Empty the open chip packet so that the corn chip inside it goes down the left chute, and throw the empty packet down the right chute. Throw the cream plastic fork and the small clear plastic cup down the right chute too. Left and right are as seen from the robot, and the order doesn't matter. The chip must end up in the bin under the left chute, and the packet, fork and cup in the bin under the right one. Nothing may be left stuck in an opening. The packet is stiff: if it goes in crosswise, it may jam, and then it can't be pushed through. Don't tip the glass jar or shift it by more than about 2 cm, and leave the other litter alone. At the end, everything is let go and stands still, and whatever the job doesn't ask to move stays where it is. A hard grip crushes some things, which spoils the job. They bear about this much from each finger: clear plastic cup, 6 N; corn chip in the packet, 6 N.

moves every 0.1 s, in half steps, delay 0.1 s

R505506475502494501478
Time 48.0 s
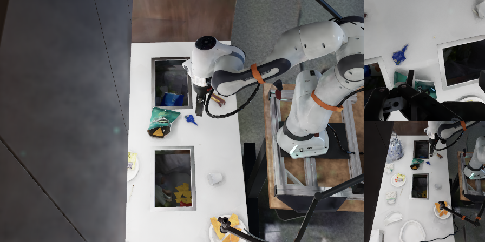C563 R513889462499599485482485403087e627786457

R511514449504488500478
R519532407506478501480
R524546378508474502490
R529562362510472503500
R531574354509470505500
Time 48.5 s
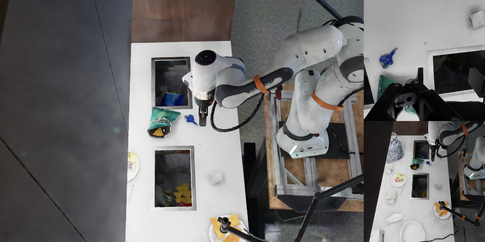C563 R516895446502599489496489401065e626786456

R532586357509470505500
R530596360507472504500
R525608369507472504500
R522618374505472503500
R516624396505474503500
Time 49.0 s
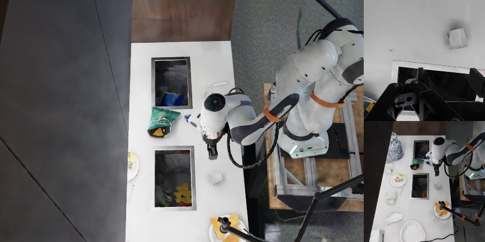C563 R522912420501600496518496402065e619786453

R511628416506474501500
R503612446506478501500
R497594468505484503500
R494560483503490502500
R492530491
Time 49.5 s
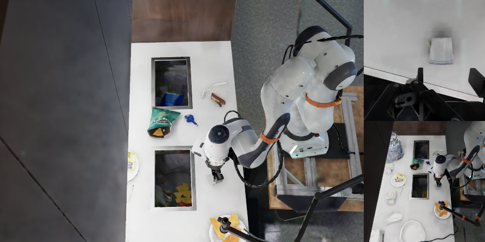C563 R525932409501600500531499405065e603786448

R491508492
R488496493
R487492495
R491494495
R495498497
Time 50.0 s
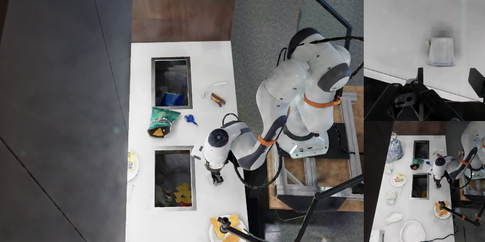C563 R524933408500600500532500405065e599787447

hold
hold
hold
hold
R501520503
R501538503
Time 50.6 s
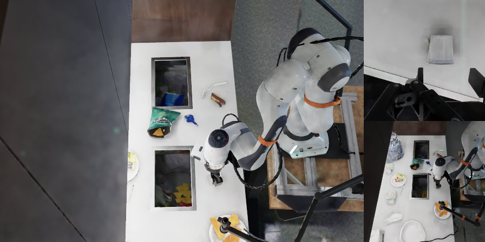C563 R524933408499600500532500405065e597788447

R501554503
R503566502
R505564503
R503558502
R502544504
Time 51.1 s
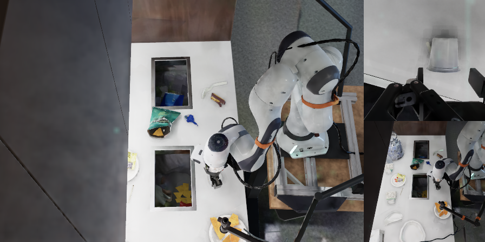C563 R524943408499600500532500405065e590790446

R500534504
R497522505
R494514506
R493508505
R493504505
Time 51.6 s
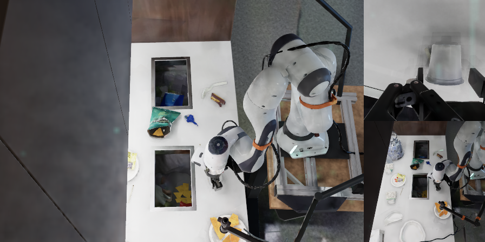C563 R524947408500600500532500405065e585792445

R495502504500500500491
R497502505500500500491
R497502505500500500493
R497502505
hold
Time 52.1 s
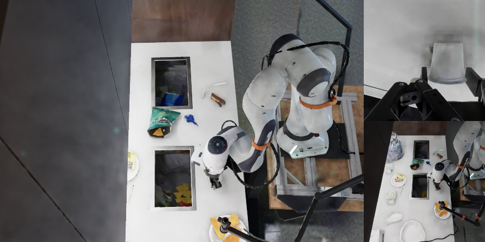C563 R524947408500600500531500405056e585792445

hold
hold
hold
hold
hold
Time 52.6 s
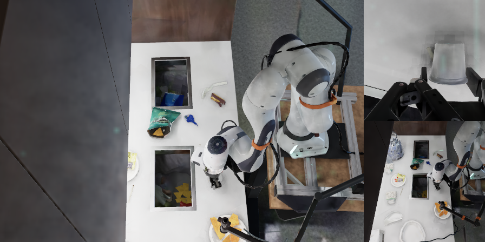C563 R524947408500600500532500405056e584792445

R500500500500500500489
R500500500500500500489
R500500500500500500491
hold
hold
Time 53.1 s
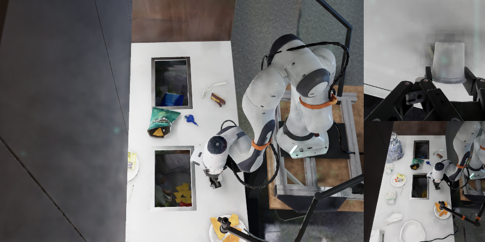C563 R524947408499600500532500405046e585791445

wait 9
R502474501
R501446503
R480436546501496498500
R463432592504492498500
R447440636505488499500
R439452661505488499500
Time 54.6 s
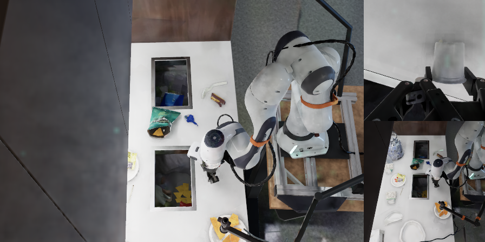C563 R518941417499600500536501407046e589790448

R438464667504486498500
R439470666504486498500
R438474660503486495500
R437478658503486495500
R434482658501486494500
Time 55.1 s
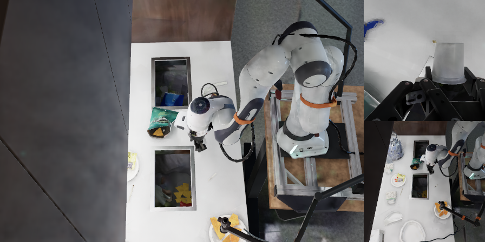C563 R506936450498600503544503410046e589789455

R432488657500486496500
R431492659500486496500
R430496658499488495500
R429500655497488494500
R427502654494488494500
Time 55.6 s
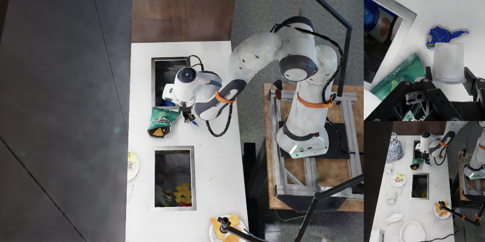C563 R494934482498600504552505415046e582792463

R427506654494488494500
R426508656493488496500
R434518647491490495500
R440526636490490497500
R455542590490494497500
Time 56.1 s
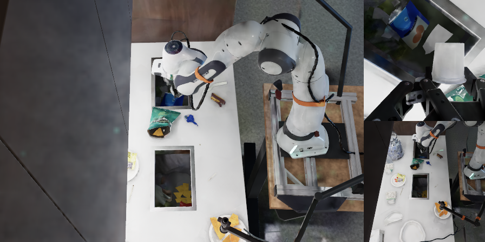C563 R484936513499600503558503419046e572799472

R469554547492496498500
R480542511492498498500
R482522492494500499500
R483502490
R483490490
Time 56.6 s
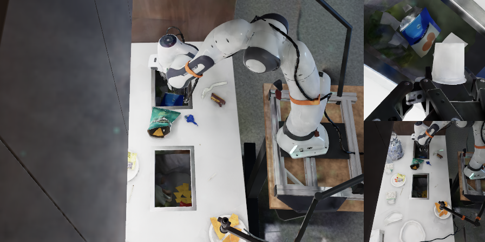C563 R482944520501600502560501420046e565806477

R484486491496502502522
R487488490495502501522
R492490491495502501520
R498494492496500500511
R502496497
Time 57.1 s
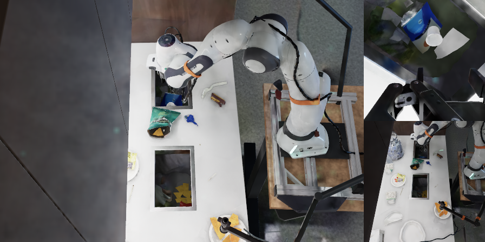C563 R479943519499600500560501420068e564806477

R504498500
R504498500
hold
hold
hold
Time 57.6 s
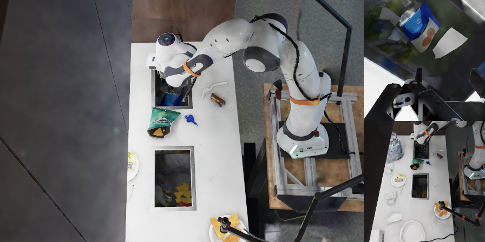C563 R480943519500600499560499420068e565806478

hold
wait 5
R496474484509496508520
R492452465518494513520
R493424424531488522518
R500406392541484528509
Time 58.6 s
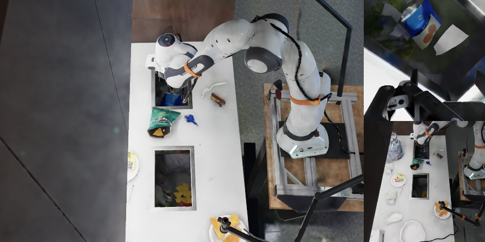C563 R477938515496600504562506422087e568803474

R515402358543482529500
R528406336540482530500
R536422325535482532500
R538436321529480530500
R537466327522480526500
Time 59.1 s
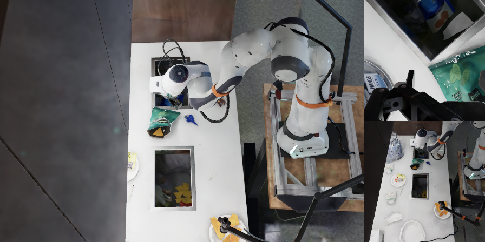C563 R477922487479593531569536437088e581793460

R534488337517482523500
R525518376511484518500
R516540412506488513500
R509536452503492506500
R503528474500496504500
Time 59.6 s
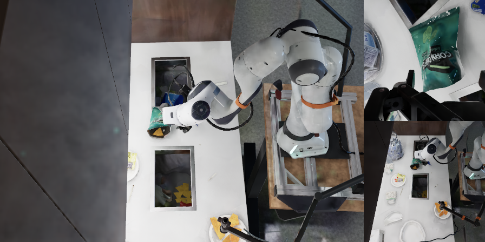C563 R481922465466587536570549448088e588789456

R500520484
R497516485
R497514485
R497514485
R497514485
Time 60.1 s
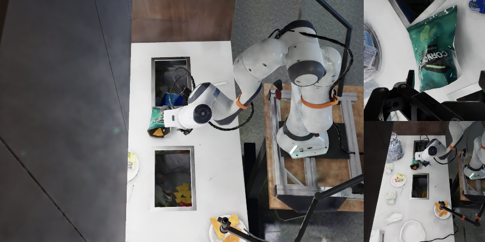C563 R481923464466587537570550448088e587790455

R498512487
R500506493
hold
hold
R498496503
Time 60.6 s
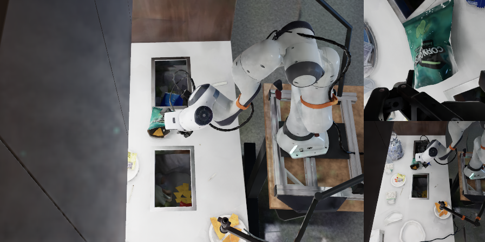C563 R481924462465587535570549448088e586790455

R498496503
R499498502
hold
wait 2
R492514507
R482532515
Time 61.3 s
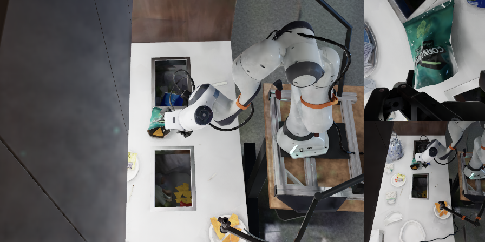C563 R481924463465587535570549449088e585791455

R476548521500502500500
R470562524
R469564521
R468560519
R473548515
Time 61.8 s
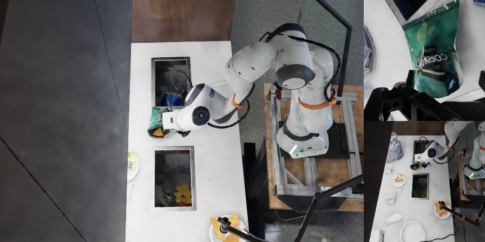C563 R478932466465587536570550448088e579794455

R477538512
R481526510
R484518507
R488512505
R494508503
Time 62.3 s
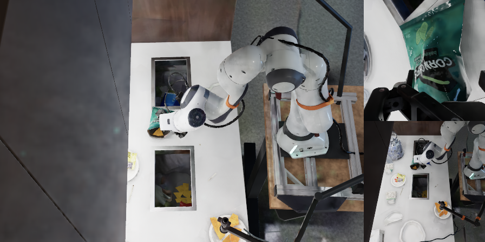C563 R476937468465587536570550448088e573797454

R494506503500502500460
R495506504500502500460
R496506502500502500460
R497506501500500500460
R498504499500500500460
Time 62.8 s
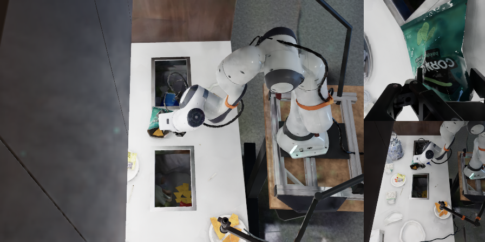C563 R475937468465586536569550448062e572797454

R499502497500500500460
R502502497498500499460
R502502497498500499460
R502502497
R502502497
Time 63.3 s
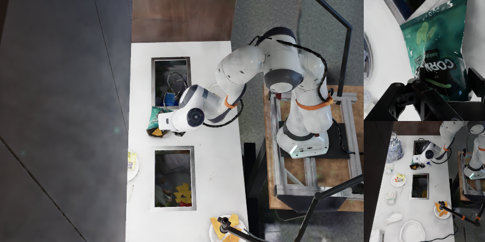C563 R475937468465586536569550448062e572797454

R502502497
R502502497
R502502497
R504502498
R503502499
R503502499
R503502499
R503502499
R503502499
R503502499
R503502499
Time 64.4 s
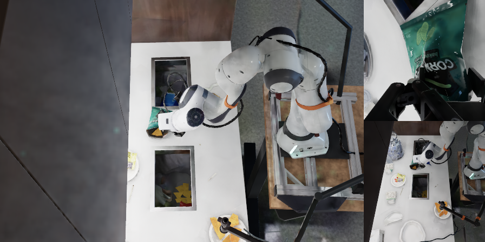C563 R475937468465587535569549448062e572797454

R503502499
R503502499
R503502499
R503502499
R503502499
R503502499
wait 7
R503474499
R503444499
R522424457509482501490
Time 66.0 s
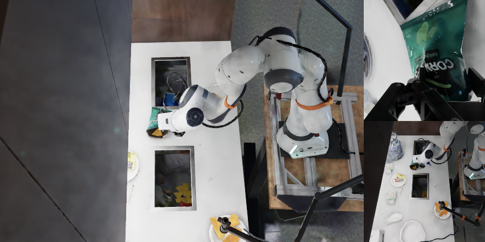C563 R475937467466588534570548447061e574796454

R540406419519464504490
R557414381535452504490
R566426358548446505490
R561442371557450505490
R549452392560458509490
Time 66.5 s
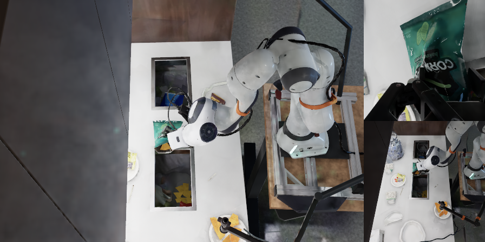C563 R486931443459584537584550478061e582793449

R522450434564474514490
R499446465568486518490
R482444478569494521490
R470448476569498524490
R462456469568500523490
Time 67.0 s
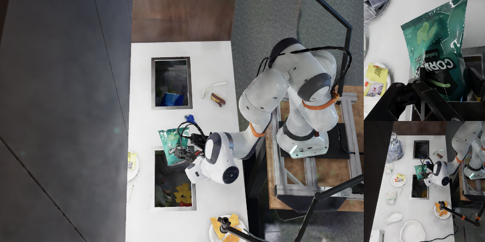C563 R494927433451562561584553512061e583794439

R462464462568500523490
R464470463557500521490
R464472466548502521490
R463470476531502518490
R463464483518502517490
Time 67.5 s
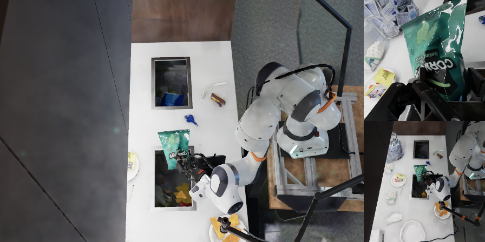C563 R494928428447536577581550532061e575802427

R464460491509502517490
R466454492504502516490
R467452493503502515490
R469452494503502515490
R474460492502500513490
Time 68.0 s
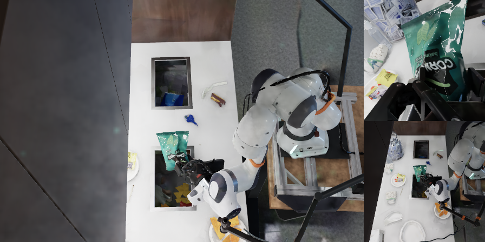C563 R492926427447532579580551532061e573805424

R484472495501500510490
R492482498501498505490
R496490500
R497496501
hold
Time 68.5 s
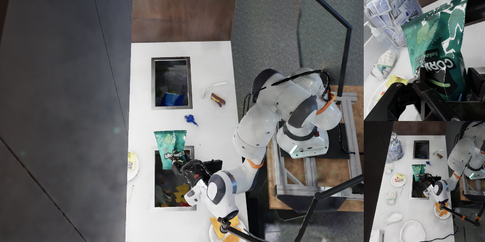C563 R489923426446530579578553533061e573805424

R502500504
R502500504
R502502504
R503502502
R503502502
hold
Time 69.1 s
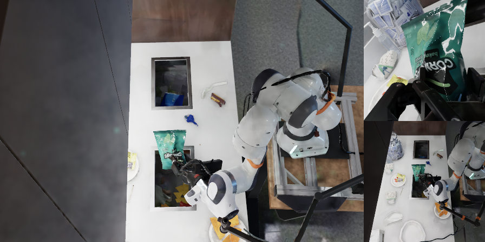C563 R489923426446529579578554533061e573805424

hold
hold
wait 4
R491494523493502489490
R486486545488504477490
R477474588476508458490
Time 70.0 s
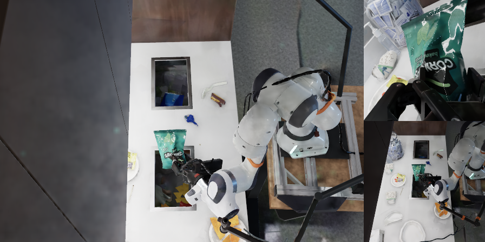C563 R489922428447531579579552533061e575802427

R474464626467512444490
R477458655459518439490
R482456667455518437490
R490462665452518440490
R493472660450516443490
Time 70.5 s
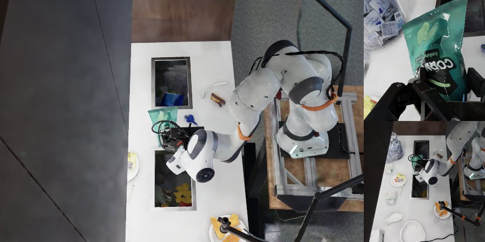C563 R483915457473563572596526514060e581794444

R493482653448516449490
R487488652445514455490
R479494652445514459490
R474496653443514463490
R471502654442514469490
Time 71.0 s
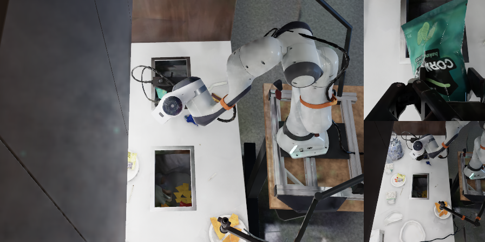C563 R485911490503588548600498497060e583792457

R469512658441514470490
R475522659438512471490
R478532658434510471490
R482554631437506477490
R482576603443504483490
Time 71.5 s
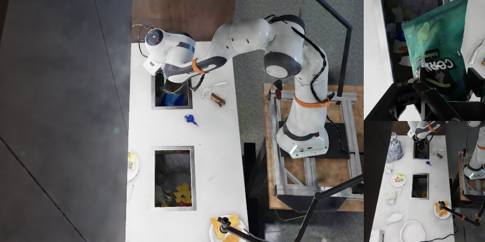C563 R487911522521597512598480491060e574798468

R478600554459500490490
R472614516473498494490
R469606489484496495490
R465594480488496500490
R464562486491498504490
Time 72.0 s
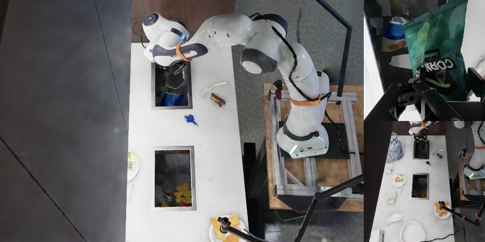C563 R488928529528596498596472493060e563807477

R467536493493500505490
R470518496493500505490
R470510496493500505490
R472510496493500505490
R473512494493500505490
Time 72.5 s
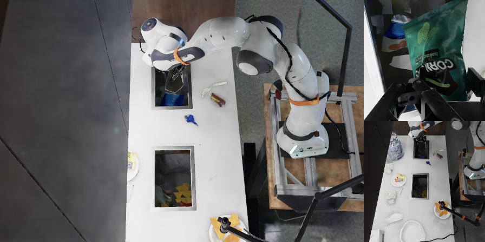C563 R487931529527596498596473493060e560810478

R480514495494500503490
R487512499495498501490
R493508500
hold
hold
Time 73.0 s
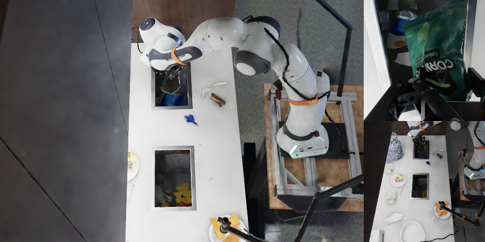C563 R484934529525597495596474495060e559812479

R504494498
R505494496
R505494496
R506496497
R506496497
R506496497
R505496499
R504496498
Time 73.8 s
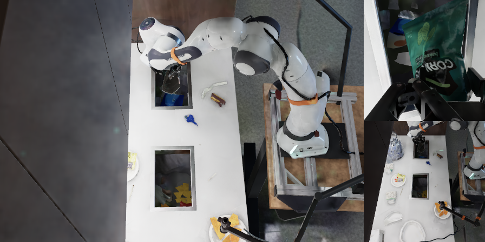C563 R484934529526596495596474495060e558812479

R503496499
R503496499
R503496499
hold
hold
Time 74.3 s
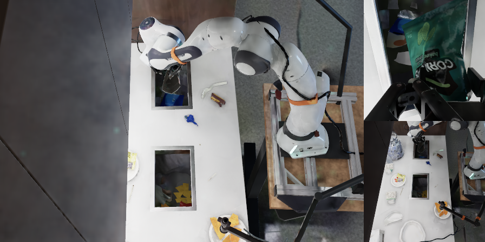C563 R484933529526596495596474495060e559812479

hold
hold
hold
R503502499500500500528
R503502499500500500528
R503502499500500500528
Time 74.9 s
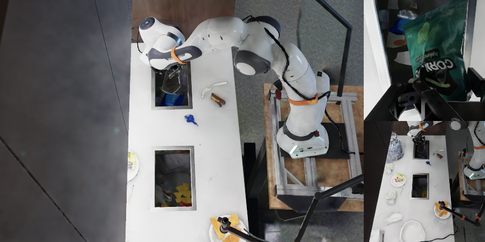C563 R484933528526596494596474495066e559812479

R502500501500500500521
R500500500500500500513
hold
hold
hold
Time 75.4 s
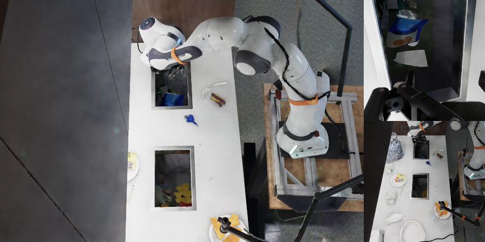C563 R484933528526596494596474495087e559812479

hold
hold
hold
hold
hold
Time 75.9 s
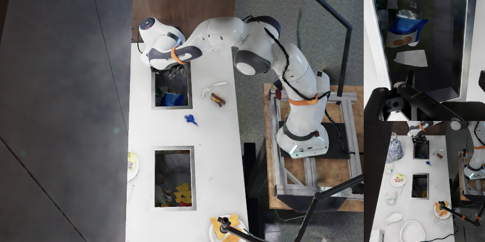C563 R484933528526596494596474495087e559812479

hold
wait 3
R524484498500510507460
R547466495499520513460
R594460489501536522460
R632458484502548529460
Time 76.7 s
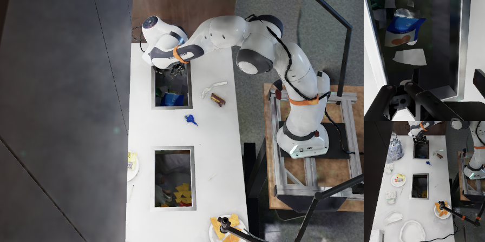C563 R489931528523597492597477489067e565807478

R666482473506558529460
R683506463511564529468
R676536459516566525477
R659556456519566520486
R617558466517556514500
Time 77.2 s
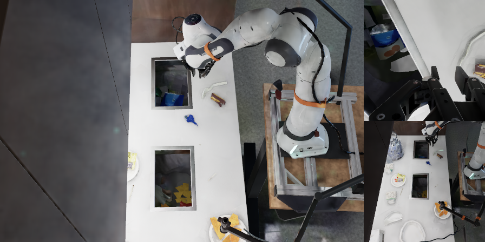C563 R519933525506600493588492453025e584793474

R576554479516546512500
R534532494513530510500
R507514504509518508500
R494500510508510507500
R488494514506508506500
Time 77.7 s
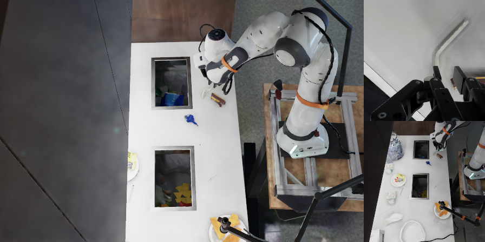C563 R530941521502600497578497438025e589791472

R487492511504506505500
R487494511504504505500
R491494508505504503500
R494498506
R496500502
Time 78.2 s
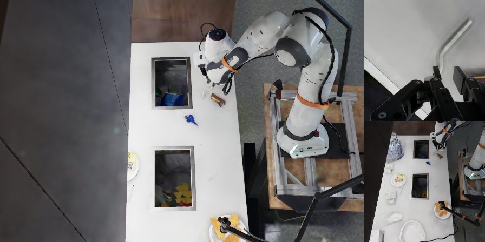C563 R529940522499600499576500435025e590791471

hold
hold
hold
R503502502
hold
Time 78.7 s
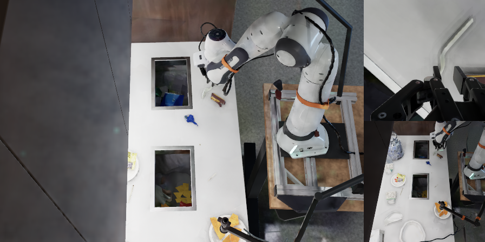C563 R528940522499600500576500435025e590791471

hold
hold
hold
R500512500
R500524500
R500538500
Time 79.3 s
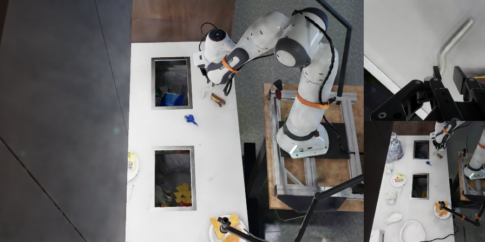C563 R529941522500600501577501436025e589791472

R500548500498502499500
R497550498
R492548498
R490538497
R488530500
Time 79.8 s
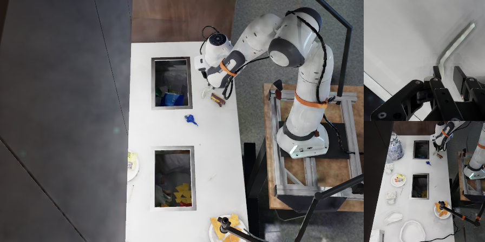C563 R530947522501600501576500434025e585793473

R487520502
R487514502
R486510504496498502474
R486508504496498502474
R486508504496498502477
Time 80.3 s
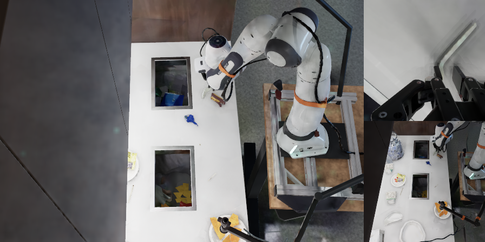C563 R530949522501600501576500435014e583794474

R486508504496498502486
R489508503497500501494
R494510503498500499495
R497510501498500499495
R501508498498500499495
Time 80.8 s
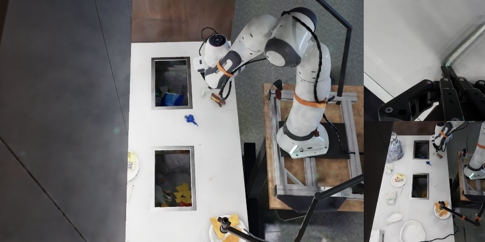C563 R528949523499600500576501435004e582794474

R502508497
R504508498
R504508498
R504508498
R504508498
R504508498
R504508498
R504508498
R504508498
R504508498
R504508498
R504508498
R504480498
R502452497
R458438506502480497496
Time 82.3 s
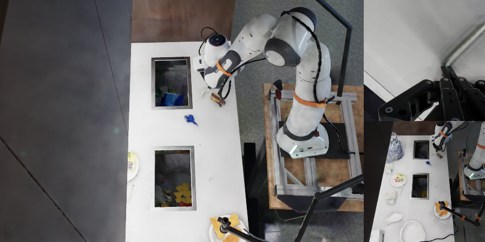C563 R528948523498600500576501435004e582794474

R416428514507462495496
R372434521508448493496
R348450523507442492496
R335472525503440490496
R331494532500438488496
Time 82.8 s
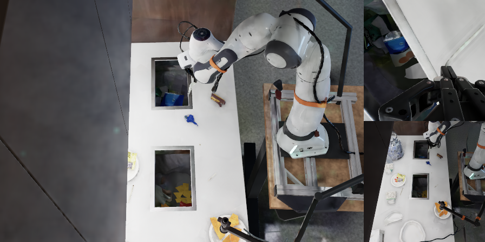C563 R505937525497600504592505460004e579796474

R343514536496438491496
R354526541493440492496
R405544537493458492496
R446556529495476493496
R480542519495488493496
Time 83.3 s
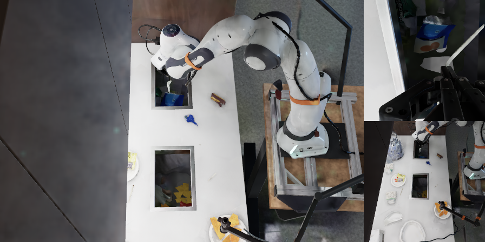C563 R480942530498600501600502492003e565806480

R496522507497496494496
hold
R500484500
R503480499499500497535
R505482499499500497535
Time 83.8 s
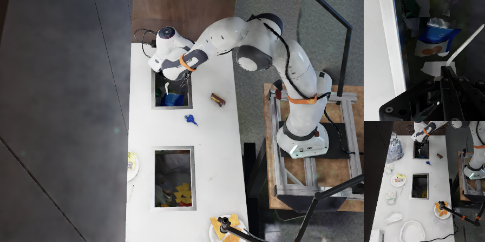C563 R479947531499600500600501494004e561811482

R508484498498500496533
R508486498499500497524
R507488500498500499515
R506492501500500500507
R506496501
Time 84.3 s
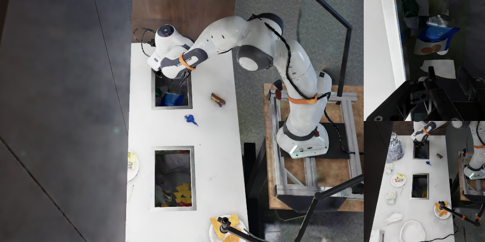C563 R479945531500600499600500494038e561811482

R505502499
R505504499
R505504499
R504502498
hold
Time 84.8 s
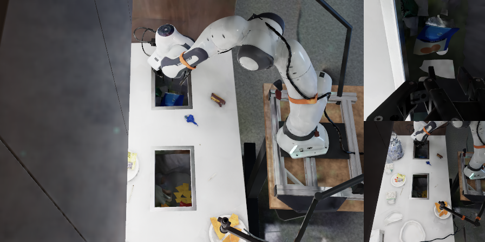C563 R479945531500600499600500494038e562810482

hold
hold
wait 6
R499476502
R499450502
R500410500
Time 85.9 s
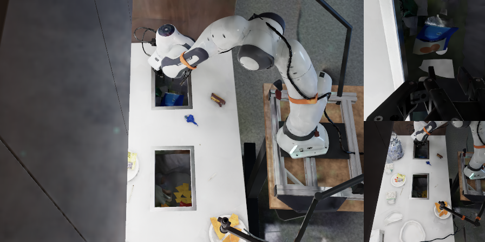C563 R479943531499600500600501494038e564808481

R504378498
R511364497
R513362498
R513386501501500494500
R514410504501500494500
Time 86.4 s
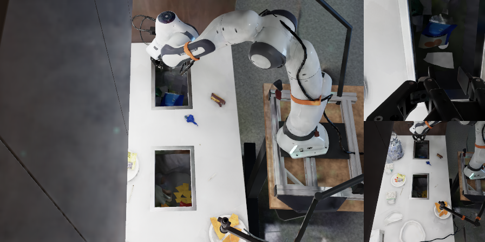C563 R478920530497600499600503495038e571801478

R512450507502500492500
R511480509502500492500
R508498509502502492500
R507504511502502492500
R507504511502502492500
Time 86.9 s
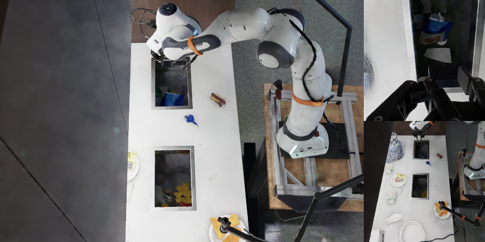C563 R479913530496600499600503495038e575798476

R507504511502502492500
R503504511502502492500
R498502508
R492502507
R491502504
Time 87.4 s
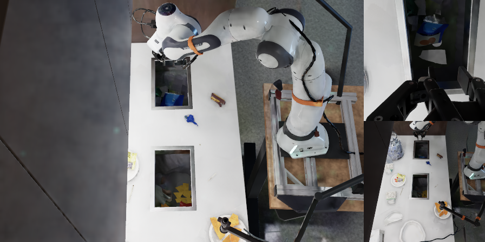C563 R481913531500600500600500494038e575798476

R492502502
R496500502
R499500502
R500498500
hold
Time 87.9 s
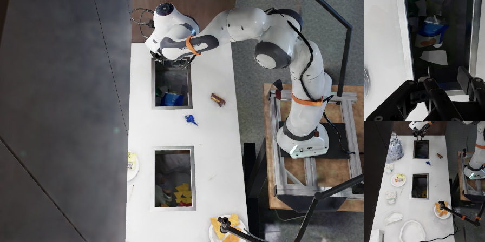C563 R479914531501600500600499494038e574799477

hold
hold
hold
hold
hold
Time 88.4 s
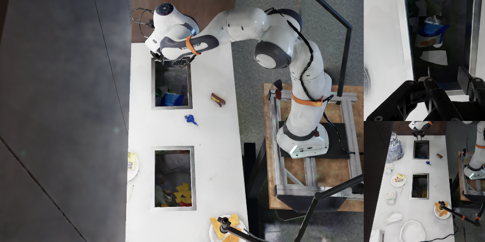C563 R479914531501600500600499494038e573799477

hold
hold
hold
hold
hold
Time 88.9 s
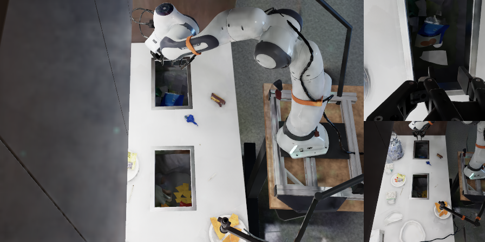C563 R479914531501600500600499494038e573799477

hold
hold
hold
hold
hold
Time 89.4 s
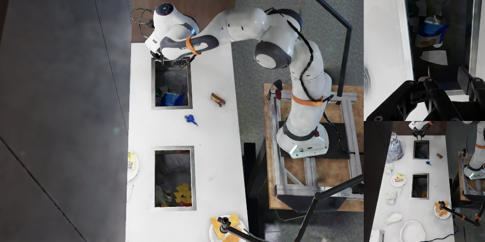C563 R479914531501600500600499494038e573799477

done
